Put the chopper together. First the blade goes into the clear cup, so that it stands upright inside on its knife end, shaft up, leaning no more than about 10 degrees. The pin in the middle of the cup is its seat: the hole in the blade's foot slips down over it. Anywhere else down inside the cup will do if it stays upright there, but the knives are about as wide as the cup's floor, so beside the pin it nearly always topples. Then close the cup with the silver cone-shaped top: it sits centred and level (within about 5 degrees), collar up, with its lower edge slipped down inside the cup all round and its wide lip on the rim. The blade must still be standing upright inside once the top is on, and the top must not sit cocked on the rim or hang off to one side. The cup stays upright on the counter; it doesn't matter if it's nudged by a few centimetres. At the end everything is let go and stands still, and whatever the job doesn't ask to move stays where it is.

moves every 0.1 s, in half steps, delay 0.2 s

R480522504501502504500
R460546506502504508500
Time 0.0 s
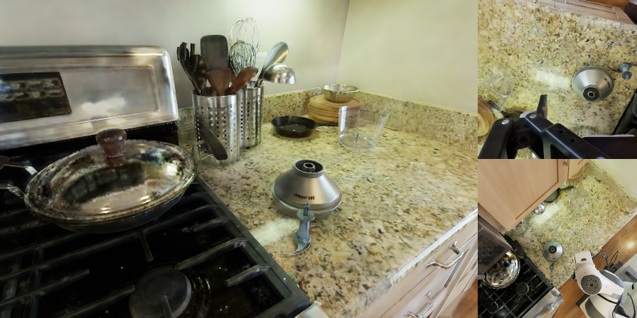C527 R565491323506596528427523436087e654438229

R447562509503506512500
R439576509503508512500
R437580509503508514500
R440576509503508514500
R440576509501508514500
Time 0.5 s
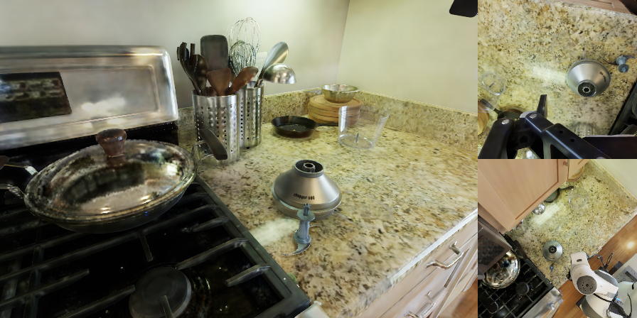C527 R558499325502596529425521438087e652436231

R441576511501510516500
R443572512503510514500
R443576512503510514500
R443578512503510514500
R445576512503510514500
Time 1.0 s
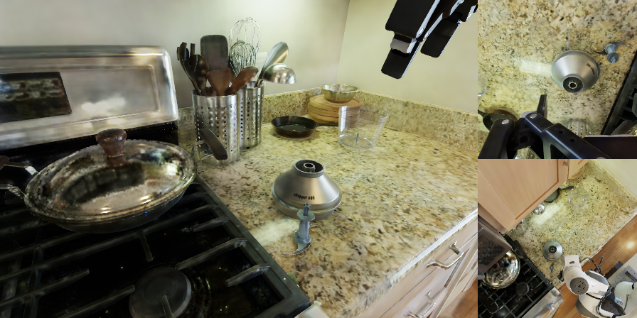C527 R547513326496595531421516441087e646433236

R448580513501510514500
R448582515503510516500
R450578515503508514500
R452582514503508514500
R454580516505508513500
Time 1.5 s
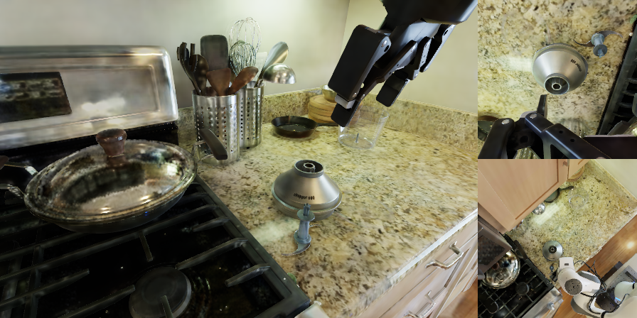C527 R537527328489594533417509446087e638430242

R456578515504508511500
R468558513504506507500
R473550510502504508500
R477542509502504508500
R481538508504504507500
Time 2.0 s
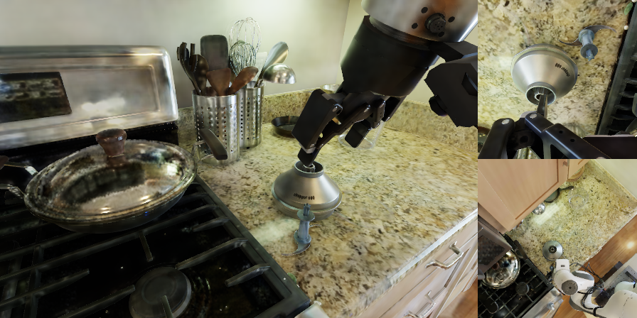C527 R530541329484592535414504449087e628428251

R485534507503504505500
R487530507503502505500
R489524506
R491522506503502505500
R491520506
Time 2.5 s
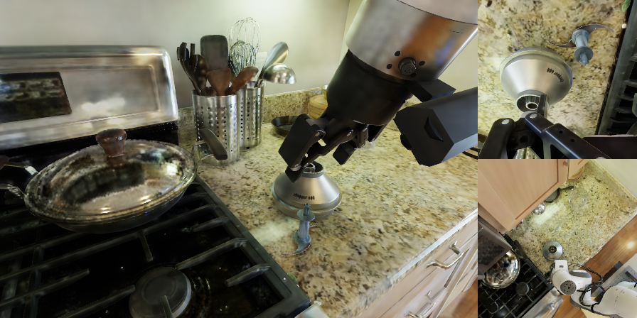C527 R527547330482592536413502451087e623428256

R491520506
R493518504
R495512503
R495506503
R495500505
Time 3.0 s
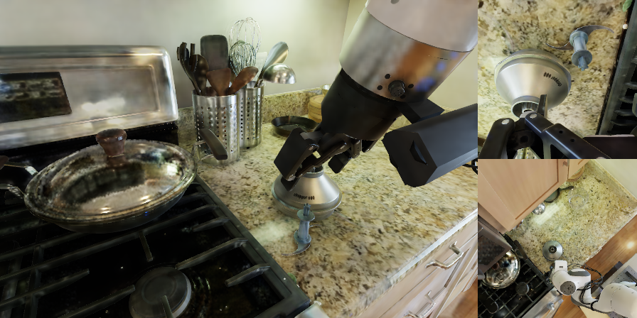C527 R526551330481591537412501452087e620428259

R495498505
R495498505
R495498505
R497498505
R497498503
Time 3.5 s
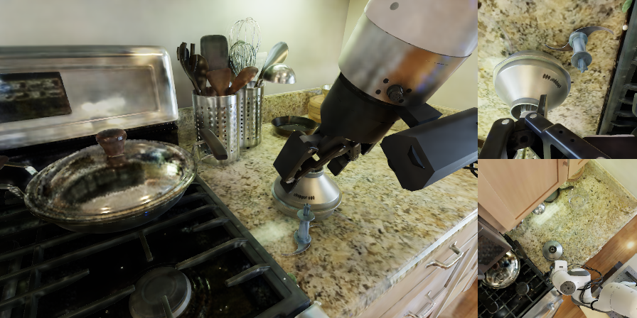C527 R526551330481591537412501452087e620428260

hold
hold
hold
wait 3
R505518497500500502460
R509534496500500502460
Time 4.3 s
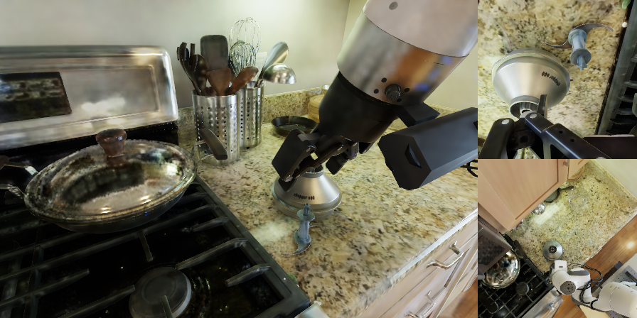C527 R525551331480591537412500452087e619428260

R511540494498500500460
R511544494498502500469
R509538494498502500479
R505534497498500500489
R503528497
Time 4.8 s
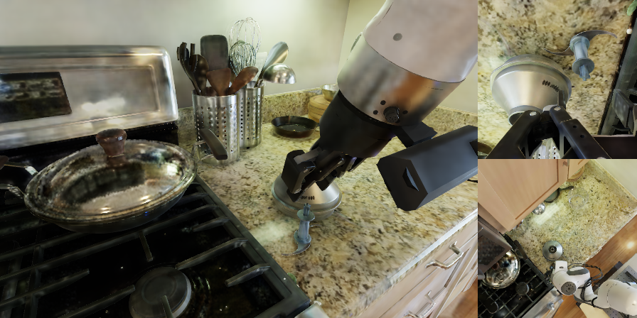C527 R526557330480590538412501452043e617428264

R502524500
R498520498
R498520498
R498516498
R500510500
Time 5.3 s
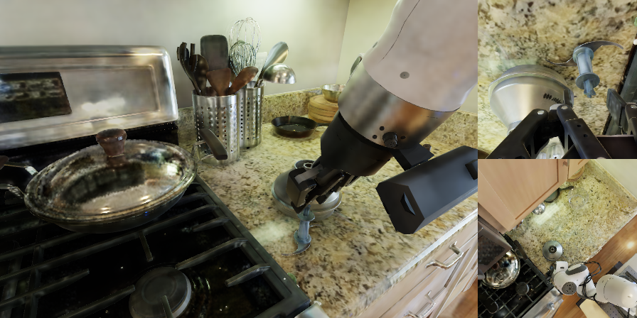C527 R527561330480590538412501452042e616429269

R500506502
hold
R504502501
R506502501
R506502501
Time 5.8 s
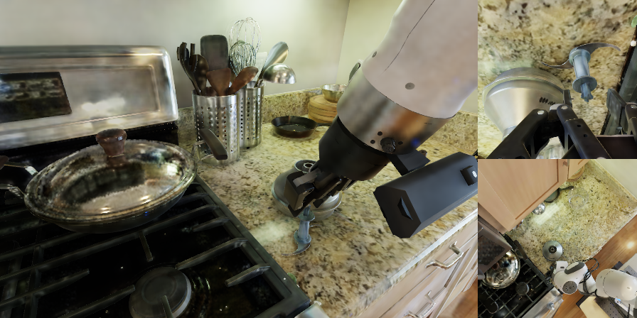C527 R526562330478590537413498451042e617429275

R504502501
hold
hold
hold
hold
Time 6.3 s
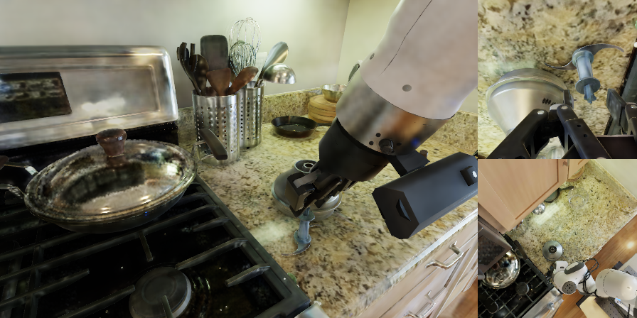C527 R527563330480591537412500452042e617429275

hold
R500500500500500500460
R500500500500500500460
R500500500500500500461
R500500500500500500472
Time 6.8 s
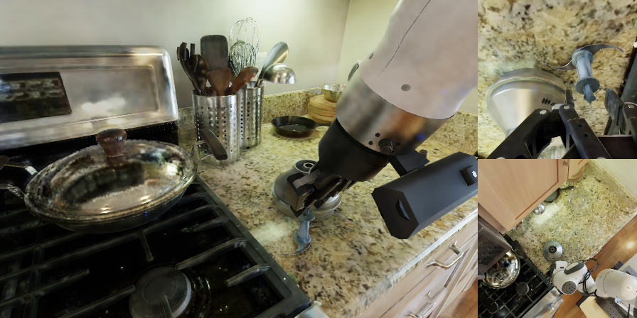C527 R526563330480591537412500452033e617429275

R500500500500500500482
R500500500500500500486
R500500500500500500486
R500500500500500500486
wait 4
R497490486
R494480473
R496460470
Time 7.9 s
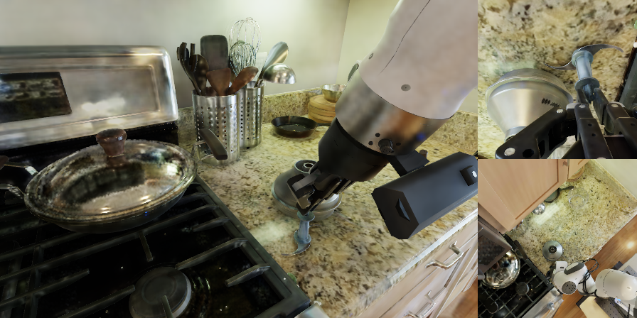C527 R526563330480591537412500452013e617429274

R499442478509500502490
R505412493511500502490
R511390504511500502490
R514376509509500502490
R514372509509500502490
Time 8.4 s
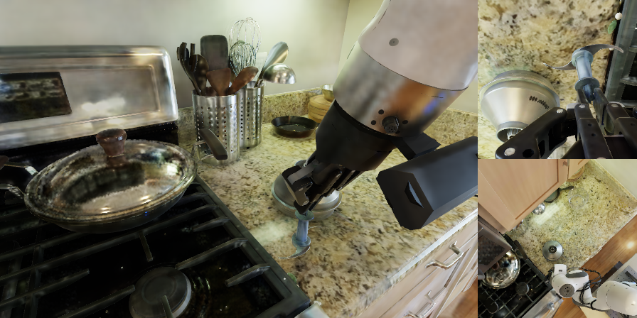C527 R524556324480592534412499452013e619428262

R529394531508500500490
R544420554506500501490
R553444568
R560468579
R563486583
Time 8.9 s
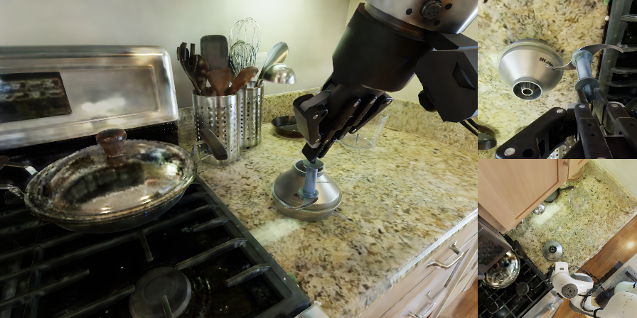C527 R527535330479591537412499452013e629428250

R565494582
R549500559
R548502561
R547502568
R554504581
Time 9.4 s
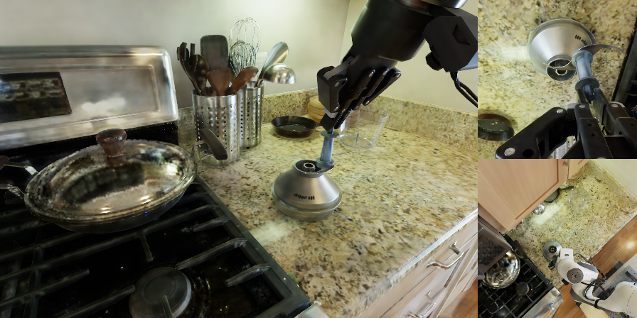C527 R535532342480591537412500452013e632428252

R543506567
R542508571
R543508577
R549506588
R538506574
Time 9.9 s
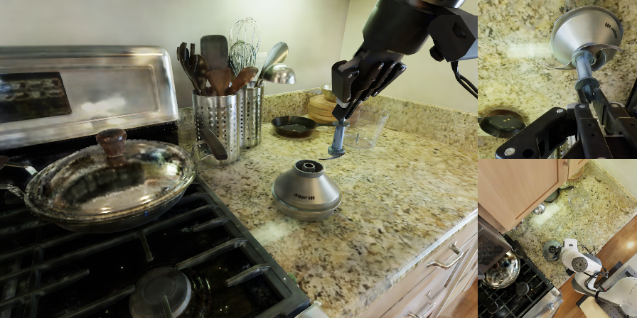C527 R543532353481591536412500452013e632427255

R537506578
R537504580
R544504591
R537504576
R537506580
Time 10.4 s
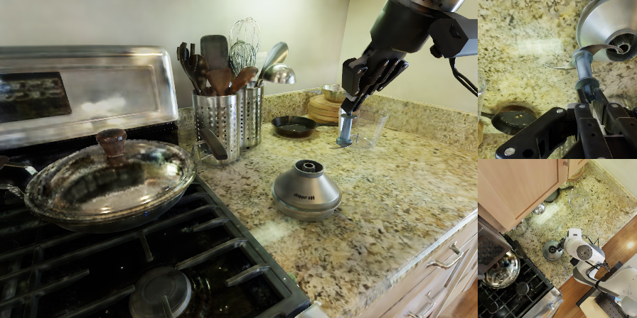C527 R551532364480591536412500452013e632427260

R538506584
R547504594
R537504580
R540506581
R541506585
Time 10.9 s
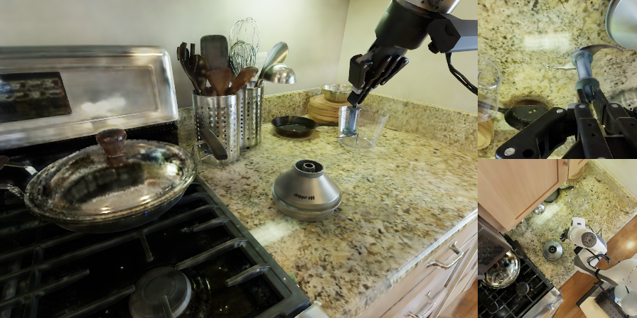C527 R559532377480591536412500452013e631426266

R549506594
R541506579
R544506583
R545506587
R551506595
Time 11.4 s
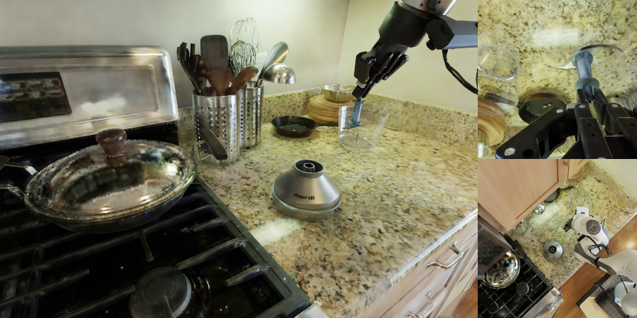C527 R566532389480591536412499452013e630427273

R544506581
R546508582
R549510586
R557508594
R549508577
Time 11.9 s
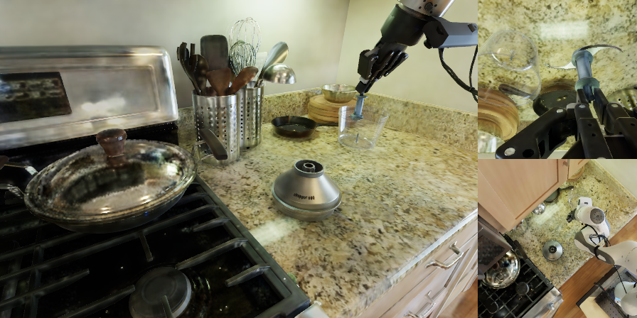C527 R573532401479591536412499452013e629428280

R550510579
R552508581
R555508586
R551508575
R548510570
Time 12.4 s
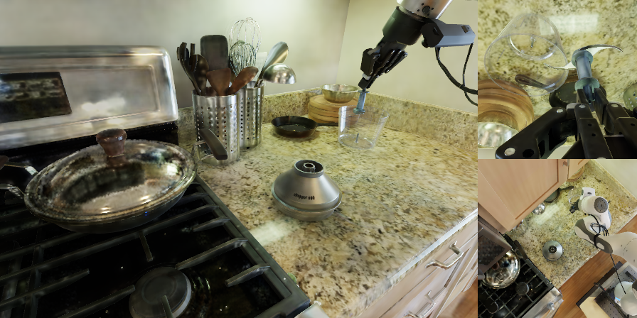C527 R580532414478590537412499452013e628429288

R542510563
R539508557
R538508551
R536508543
R535508538
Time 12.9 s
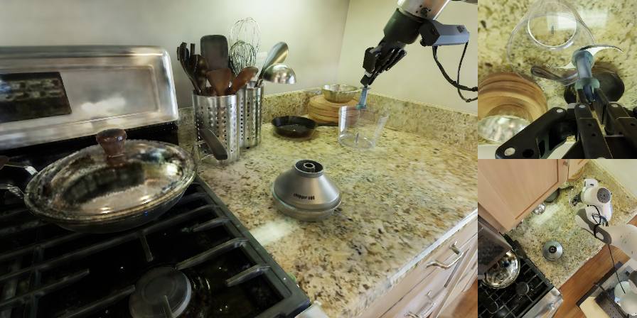C527 R585532424478590537412499452013e627432295

R532508534
R531508532
R531508530
R533508530
R530508524
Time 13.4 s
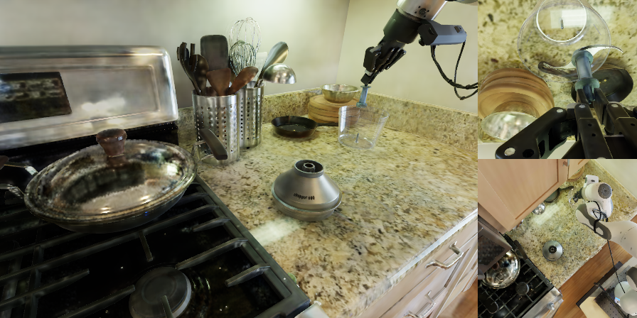C527 R587532428478590537413499451013e626433298

R527508521
R524508515
R523508513
R523508511
R523508511
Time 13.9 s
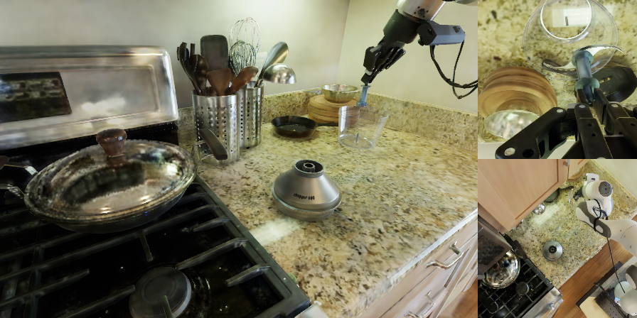C527 R588532430478590537413499451013e626433299

R521508510
R514506507
R507502505
hold
hold
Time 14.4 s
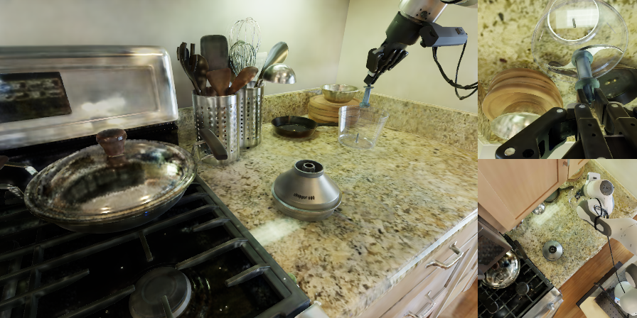C527 R591533431479591537412499452013e627434300

hold
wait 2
R500528500
R500556502
R500554502
R499562504
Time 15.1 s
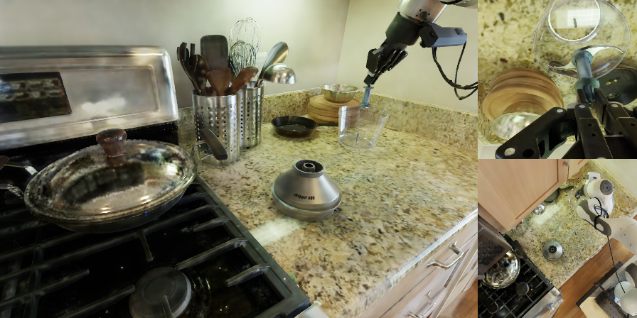C527 R591534432479591536412499452013e626434301

R497558503
R497556503
R498550500
R500542500
R500532500
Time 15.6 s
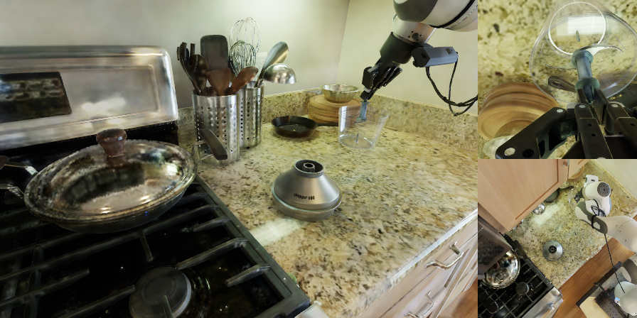C527 R591546432480592535413499451013e625437306

R500526498
R500522498
R500520498
R502518498
R502516498
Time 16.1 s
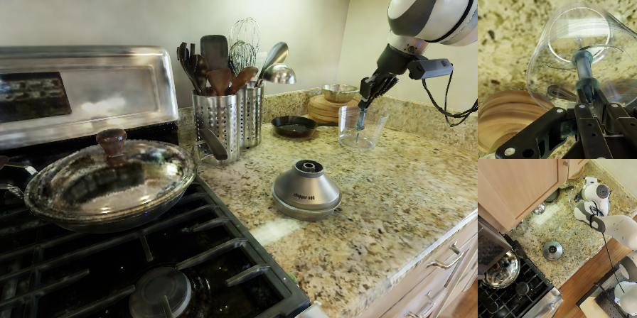C527 R591551432480592535413499451013e624439309

R502514498
R501510496
R499506496
R501504496
R501502496
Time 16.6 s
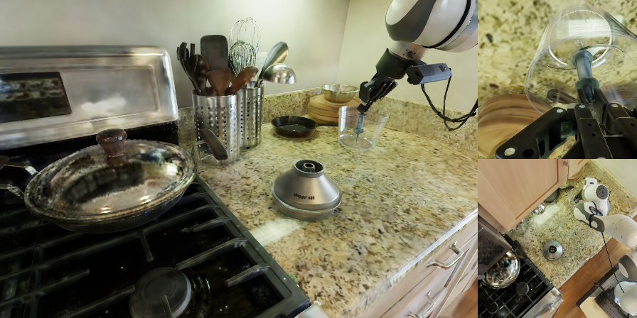C527 R591553432480592535413499451013e624440310

R501502496
R501502496
R501502496
R501502496
R501502494
R501502494
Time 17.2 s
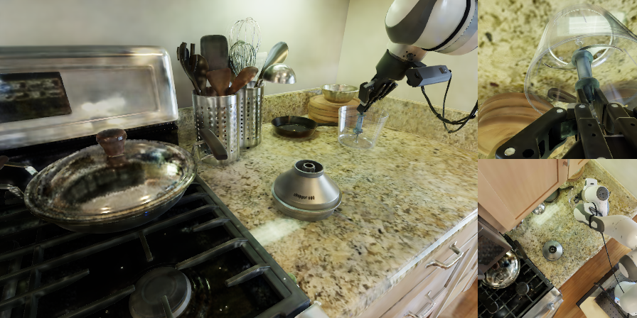C527 R591554433479591537412500452013e624440310

R501502494
R503502493
R503502495
R501500496
hold
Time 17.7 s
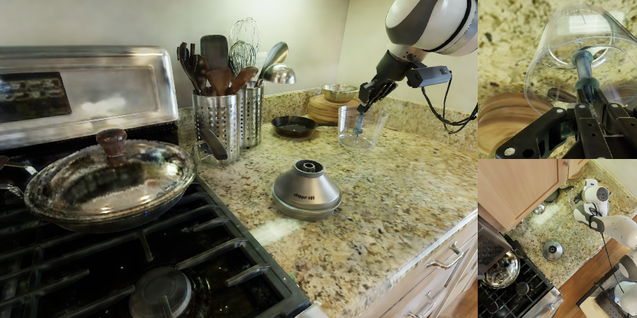C527 R591554432480591537412500452013e624440310

R499492504
R497492505
R497492505
R497496505
R497504505
R499512504
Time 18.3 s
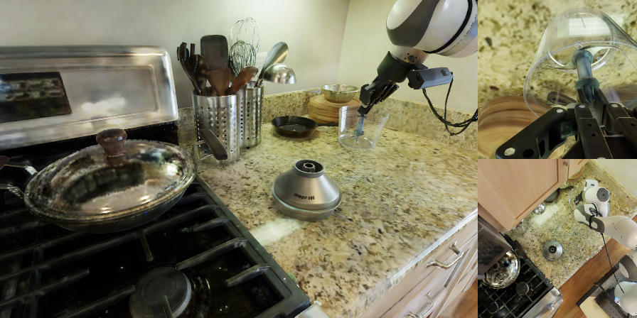C527 R592555431480591537412500452013e624440310

R499518504
R499520504
R499526504
R499530504
R499530506
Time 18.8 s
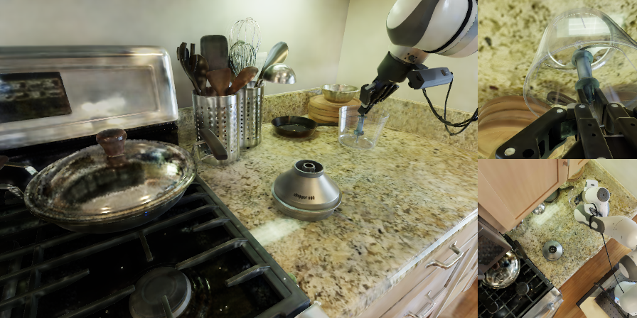C527 R591555431479591537412499452013e624440310

R499526506
R499520506
R500516508
R500514508
R500514508
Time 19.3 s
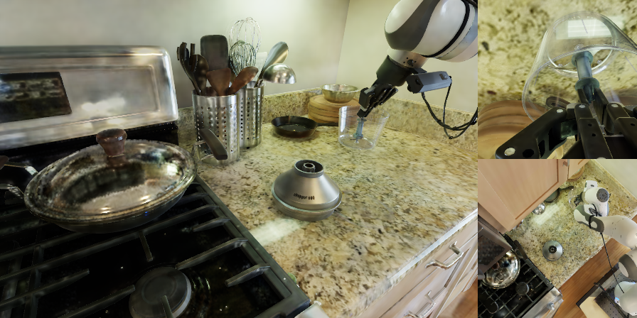C527 R591557431479591536412499452013e624440311

R499512506
R499510506
R499506504
R501506504
R501506504
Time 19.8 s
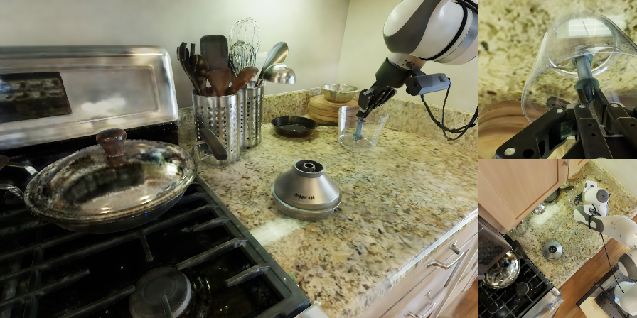C527 R591558432479591537412500452013e624441312

R500504502
R500504502500500500527
R500504502500500500527
R500504502500500500526
R499498504500500500516
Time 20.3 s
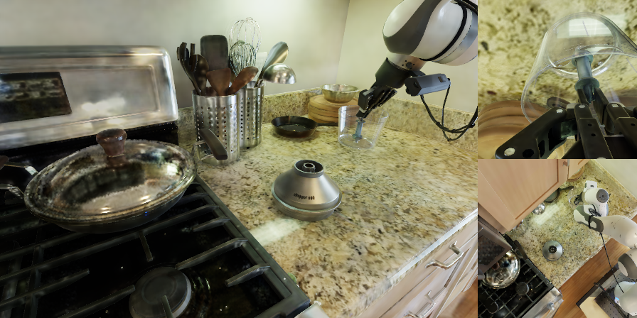C527 R591559432479591537412500452018e624441312

R497490503500500500507
R497486503
R498490498
R499494494
R498496492
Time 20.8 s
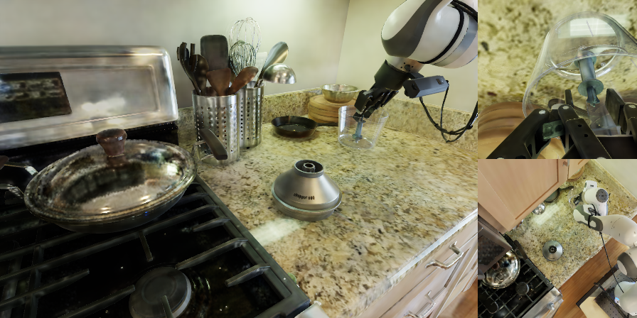C527 R591559433480590537412500452039e624442313

R498496492
R498496492
R498496492
R492454483
R486410474
R472402455500502500540
R464412436500502500540
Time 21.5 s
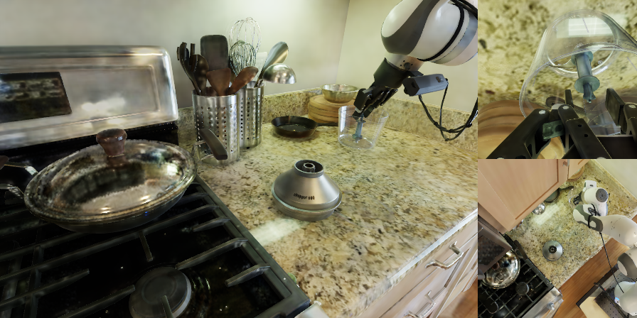C527 R590557432479591537412499452039e624441312

R458438419500502498540
R473468430500502498534
R472484428500502498525
R472492426500502498515
R463492420500502498505
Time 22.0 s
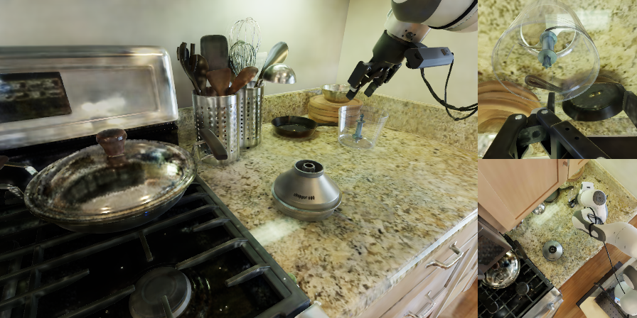C527 R581542423478590537413499451077e624434300

R472492434
R467492433
R465494432
R457496425
R465496440
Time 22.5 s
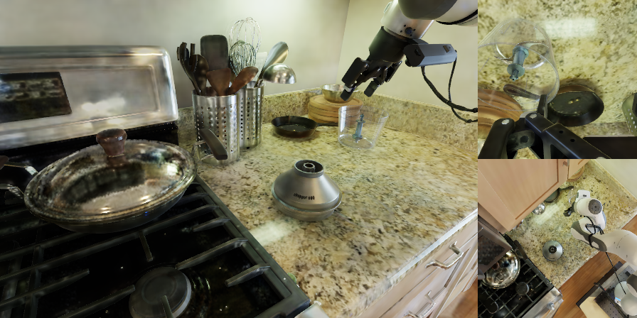C527 R574541411479591535413499451087e624431292

R462496437
R460496435
R452498426
R461498441
R458496437504502501500
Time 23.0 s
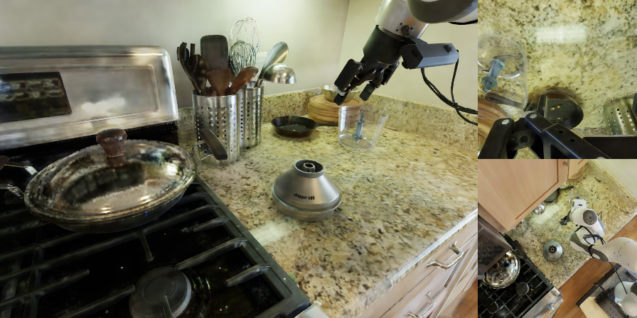C527 R564541398480592535412499452087e625429286

R458496435
R450496429
R461498441
R458498439
R456498436
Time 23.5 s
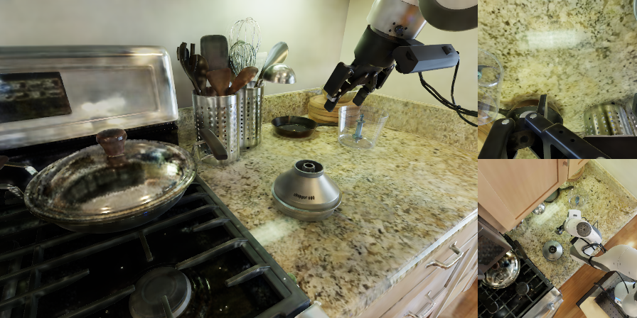C527 R556541388481592535412500452087e626428281

R448498427
R459496441
R458500437502500502500
R458502435
R452506430
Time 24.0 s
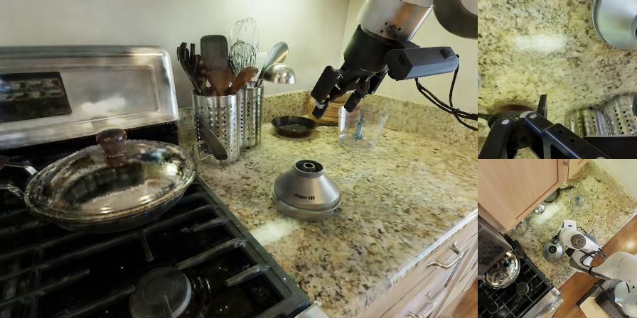C527 R547541376481591535412500452087e626427277

R461506441
R468510447
R477514458
R480516463
R481516467
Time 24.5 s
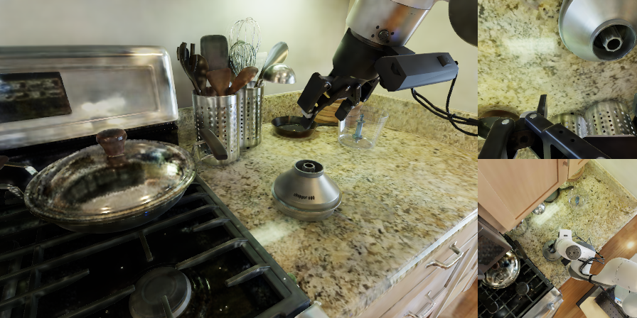C527 R539542366480591536412500452087e625427274

R482516473
R483514477498500500500
R484514481
R482514483
R482516481
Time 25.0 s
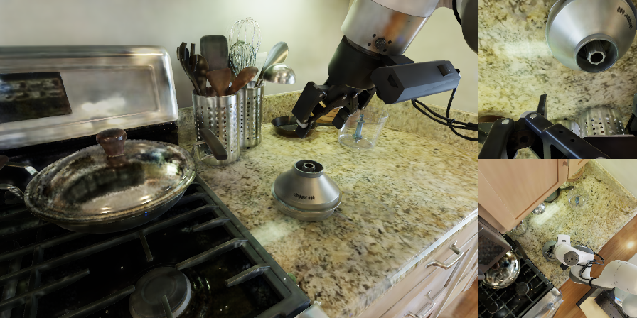C527 R536544360481591536412501452087e624427274

R482518481
R485516485
R488514490
R489512494
R491510496
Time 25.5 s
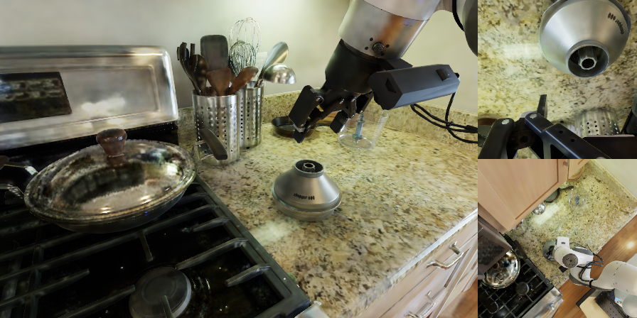C527 R535545358481591536412500452087e624427274

R491508496
R492506500
R492502502
R493498504
R493496504
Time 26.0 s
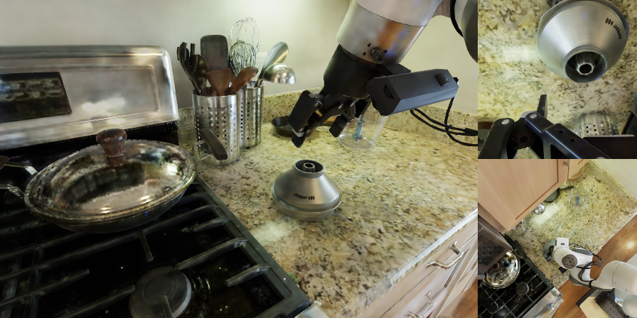C527 R534547357481592535412501452087e623428275

R493496504
R497498503
hold
hold
hold
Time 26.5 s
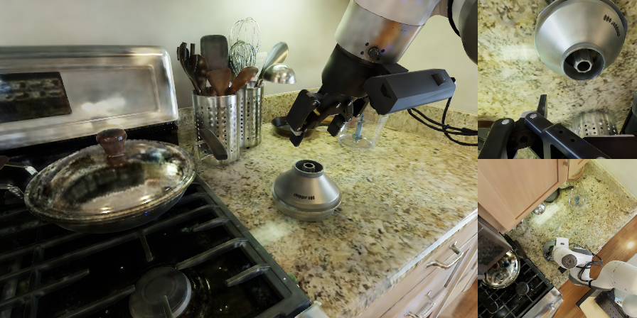C527 R533547357481592535412500452087e623428275

hold
R502522500500500500492
R502538500500500500492
R502546500500502500495
R504550501
R505544503
R505536505
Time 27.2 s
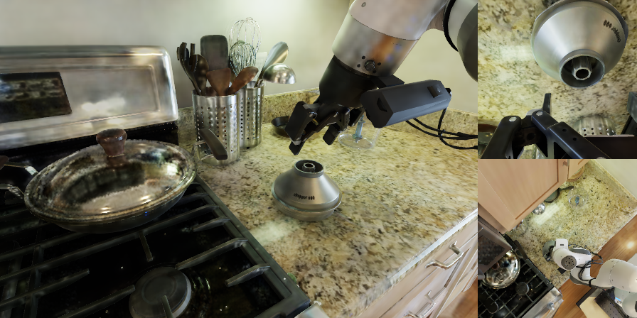C527 R533552357481591536412500452079e621428278

R504526507
R504522507
R504516509
R504516509
R504516509
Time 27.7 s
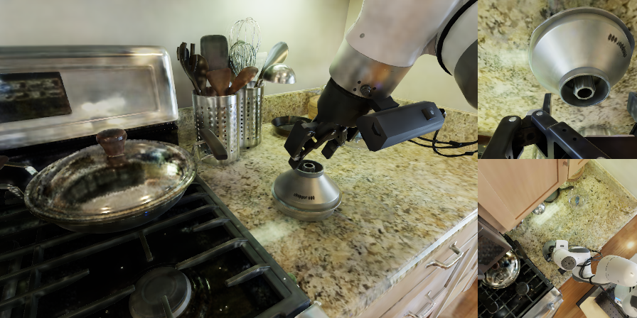C527 R533557356481592535412500452079e619430283

R504514507
R504510507
R504504507
R504500507
R504498507
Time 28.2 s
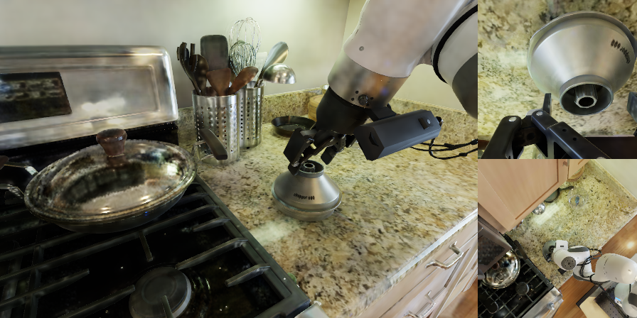C527 R533560356481592535412500452079e618430285

R506498507
R506498507
R503500505
hold
hold
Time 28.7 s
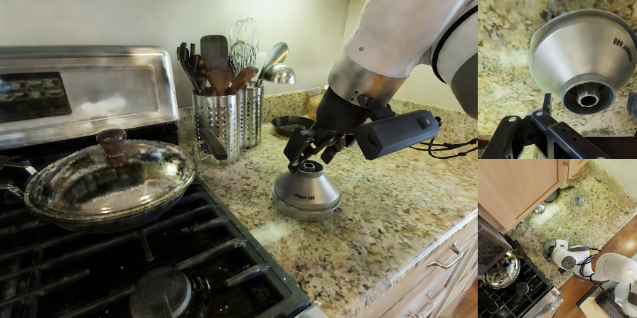C527 R533560357481592535412500453079e618430285

hold
hold
R500500498500500500460
R500500498500500500460
R500500498500500500460
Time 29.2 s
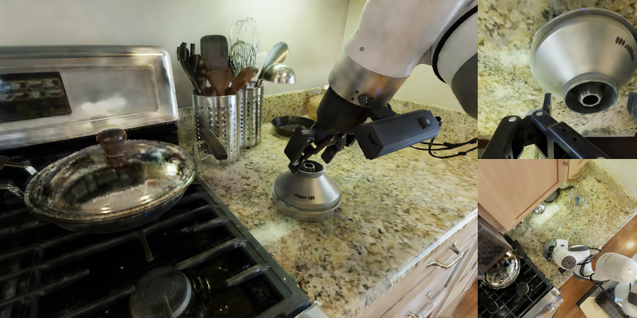C527 R534560357481591536412500453077e618430286

R500500498500500500460
R502500498500500500460
R502500500500500500460
R502500500500498500460
hold
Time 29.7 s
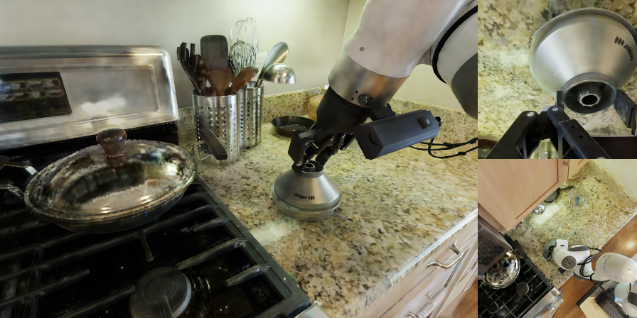C527 R533560357481591536412500453056e618430285

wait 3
R502454500
R502410502
R516370517
R534344527
R559352547505502495490
R574368560
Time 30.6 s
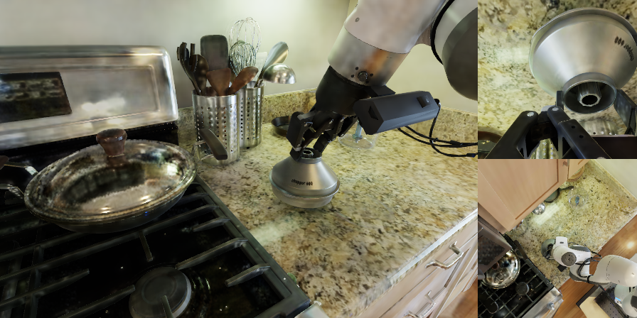C527 R533549361479591534412498452056e621429280

R575406564
R569436565
R560458561
R535472538
R533478538494498499490
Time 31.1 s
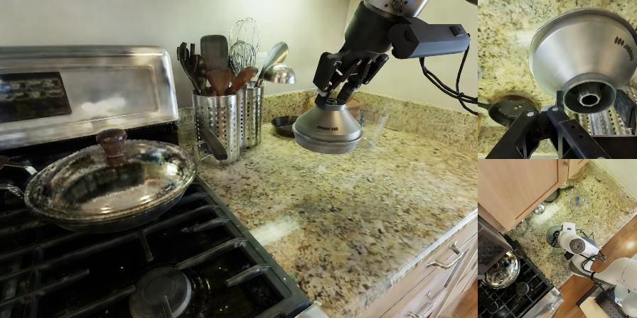C527 R546532375481591538412501453056e628427271

R534482544494498499490
R543484558491498498490
R530488547493498497490
R532490553492498500490
R532492556492498500490
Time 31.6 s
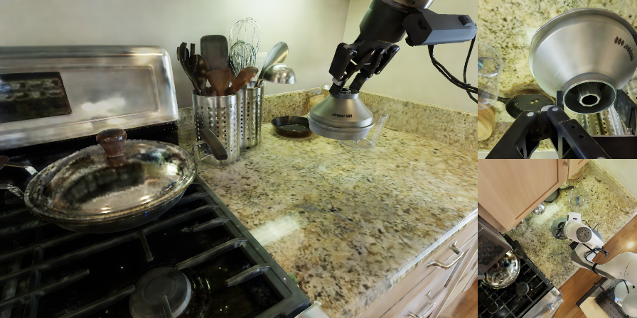C527 R556530384481591537412501453056e630427273

R540494565492498500490
R529492551494498499490
R528494555494498499490
R529494557492498500490
R537492568492498500490
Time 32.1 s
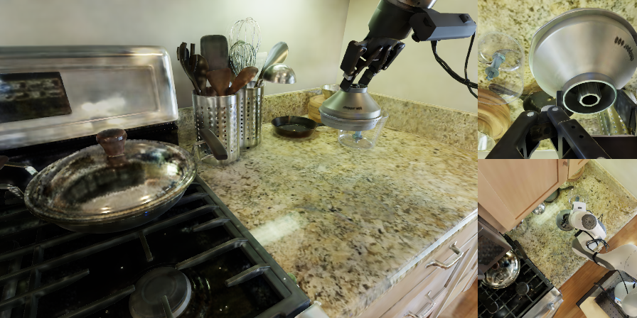C527 R565530396482592536412501453056e629427278

R528492553492498500490
R529492557492498500490
R529494559492498500490
R535492568492498502490
R523492552492498502490
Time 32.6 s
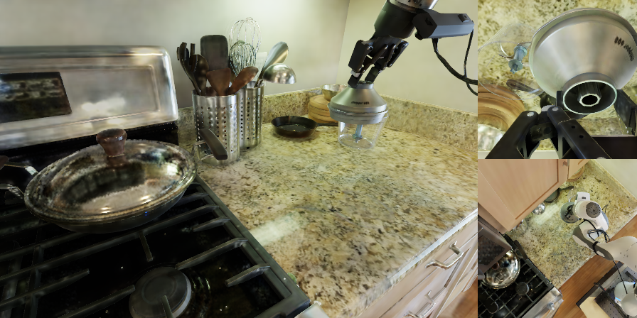C527 R573530406484592534412502453056e628428284

R526492556492498502490
R527492560492498502490
R530492565492496502490
R522492555494496501490
R517492550494496501490
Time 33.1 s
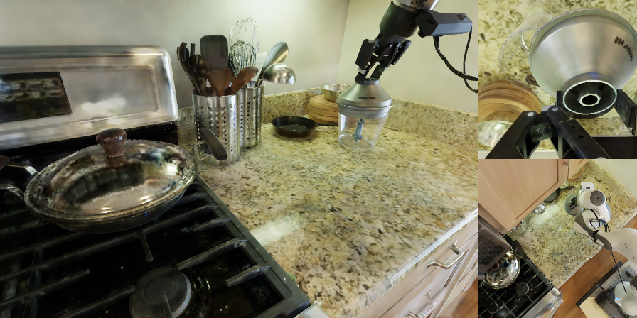C527 R583530419485593533411502454056e627431291

R509492541493498504490
R506492536493498504490
R505490532493498504490
R502490526495496503490
R496490521495496503490
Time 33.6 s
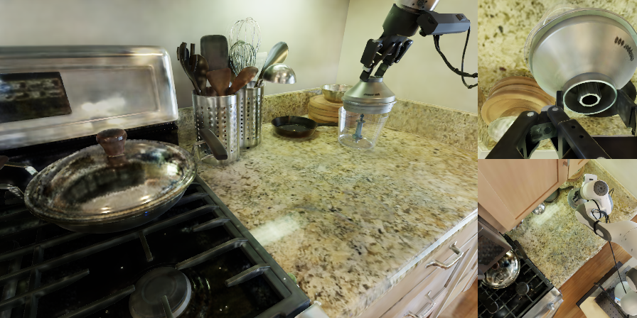C527 R589530426486594532411502454056e626433297

R494490518495496503490
R493490516495498503490
R495490513495498505490
R495490513495498505490
R491490508495496505490
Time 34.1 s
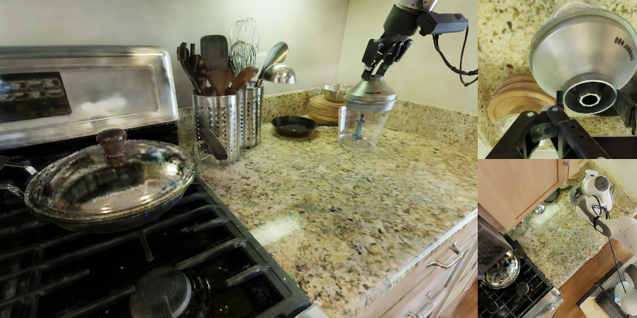C527 R592530431486594531412503453056e626434300

R489490504495496505490
R484490499495496505490
R483490497495498503490
R483490496495498503490
R483488496495498503490
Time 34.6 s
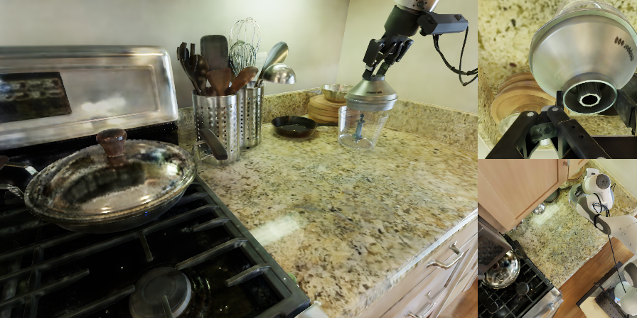C527 R593530432486594531412502453056e626435301

R483490497497498505490
R485492499
R489498498
R493502497
hold
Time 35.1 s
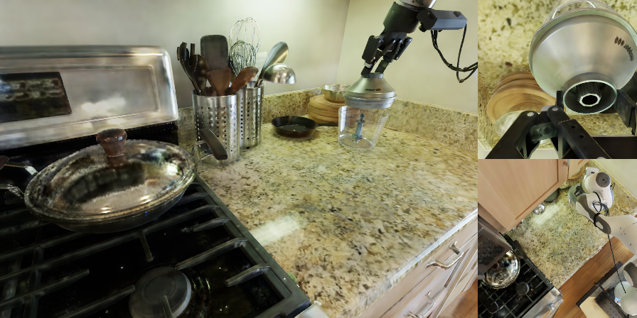C527 R591529432484594529412500453056e626435301

hold
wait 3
R502510502
R502522502
R502530502
R504534501
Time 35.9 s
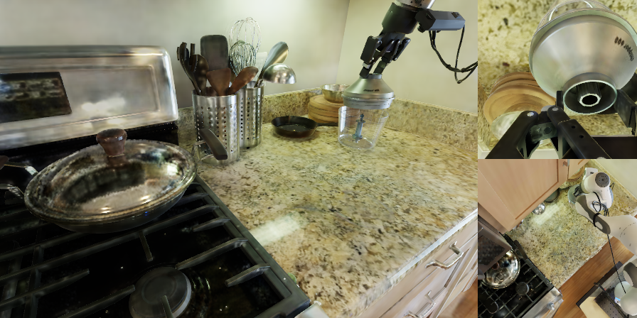C527 R591530432484594529412499452056e625435302

R503532503
R503528503
R504526501507500503490
R504522499511500504490
R505516497509500504490
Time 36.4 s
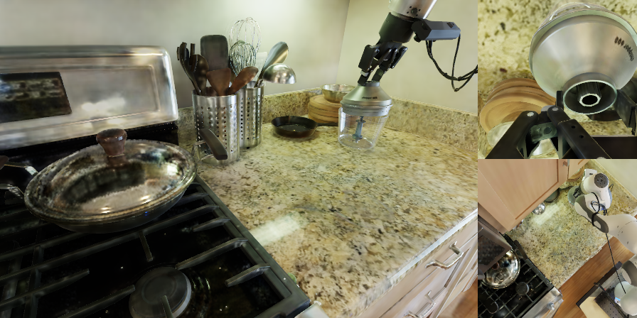C527 R591535432484595528412499452056e624436304

R507516492511500504490
R506514491513500505490
R508512490513502503490
R508510488509502502490
R508508488506500501490
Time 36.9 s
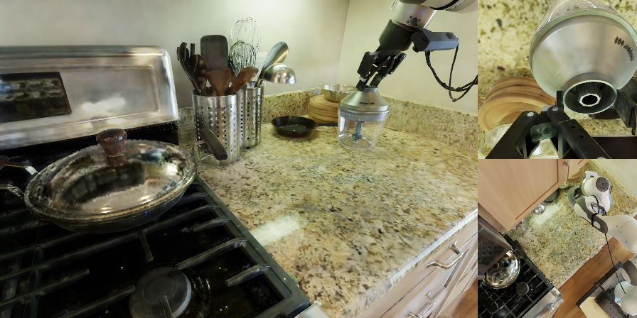C527 R591538433481593532412499452056e624436304

R508504488
R510504488
R510504488
R510504488
R510504488
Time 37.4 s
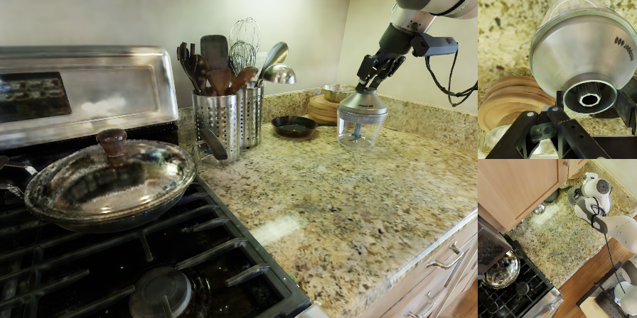C527 R590539433481592534412499452056e624436304

R508504490
R506504491
R505504493
R503504495
R502504498
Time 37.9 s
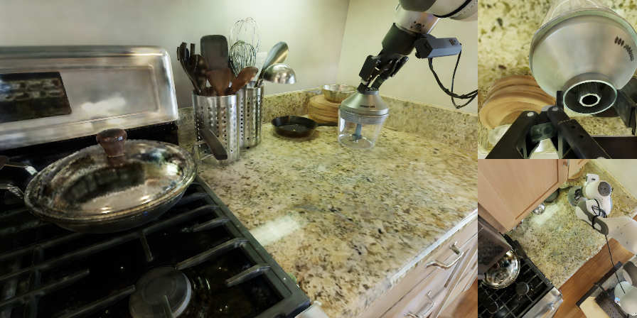C527 R591539432481591536412500452056e625436303

R500504498
R500504498498500500521
R500504498498500500522
R500504498498500500522
R498500502500500500514
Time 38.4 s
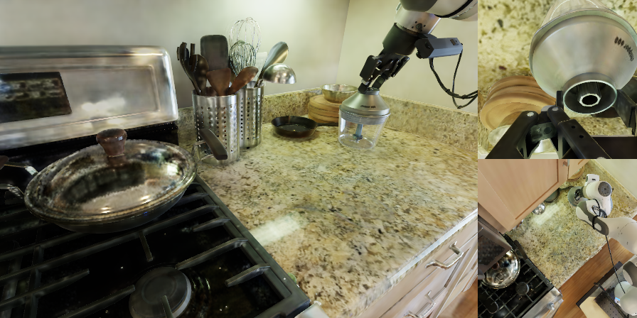C527 R592539431481591536412500452060e625435303

R495492507500502502505
R494490509
R494490509
R493490508
R495494505
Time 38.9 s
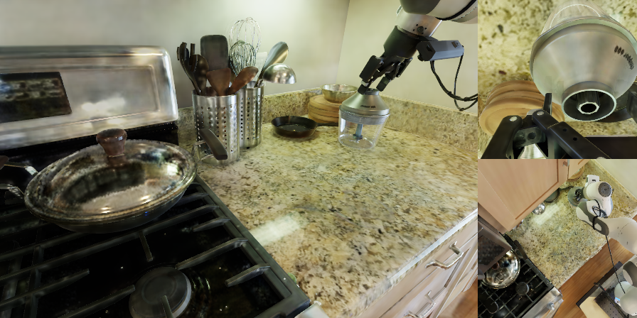C527 R592540431481592535412500452078e625435303

R497498503
hold
hold
R506470489500500500509
R513438477500500500509
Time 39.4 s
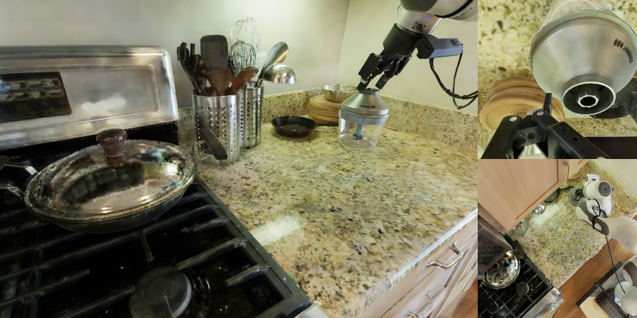C527 R592539431480591536412500452078e626435302

R528404449500500500507
R545380423
R544408427
R537446441
R526486458
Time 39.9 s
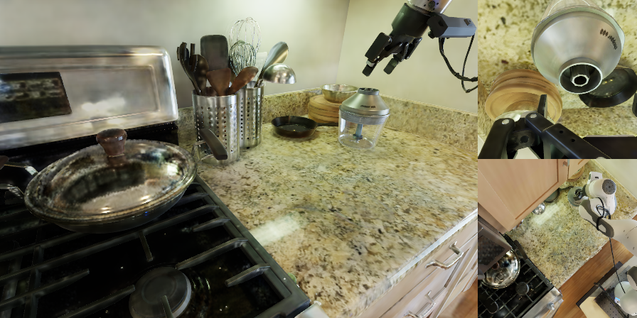C527 R593527428479591535412498452087e628432296

R517508476499500494500
R515516485501500494500
R514512491501500494500
R511506494
R508498498
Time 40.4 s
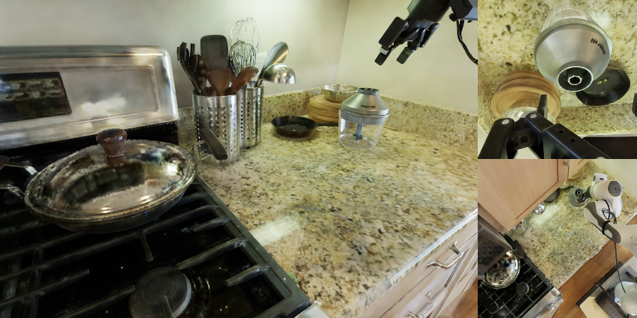C527 R596522422479591535412498452087e630429288

R504494499
R500494500
R498496500
hold
hold
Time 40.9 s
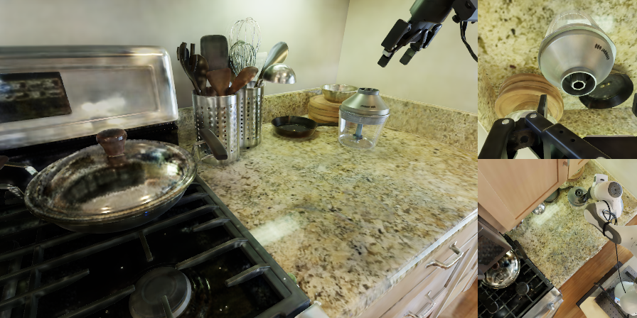C527 R597522421481592535412500452087e631429288

hold
hold
hold
hold
hold
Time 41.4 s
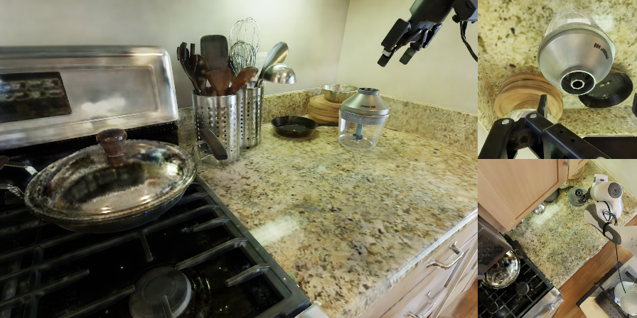C527 R597522421481591536412500452087e631429287

hold
hold
hold
hold
hold
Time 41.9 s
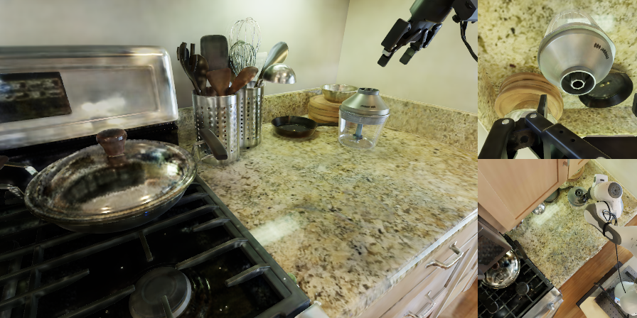C527 R597522421481591536412500452087e631429287

hold
hold
hold
hold
hold
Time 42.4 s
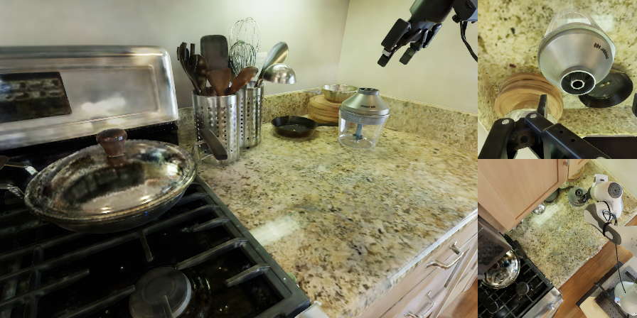C527 R597522421481591536412500452087e631429287

done
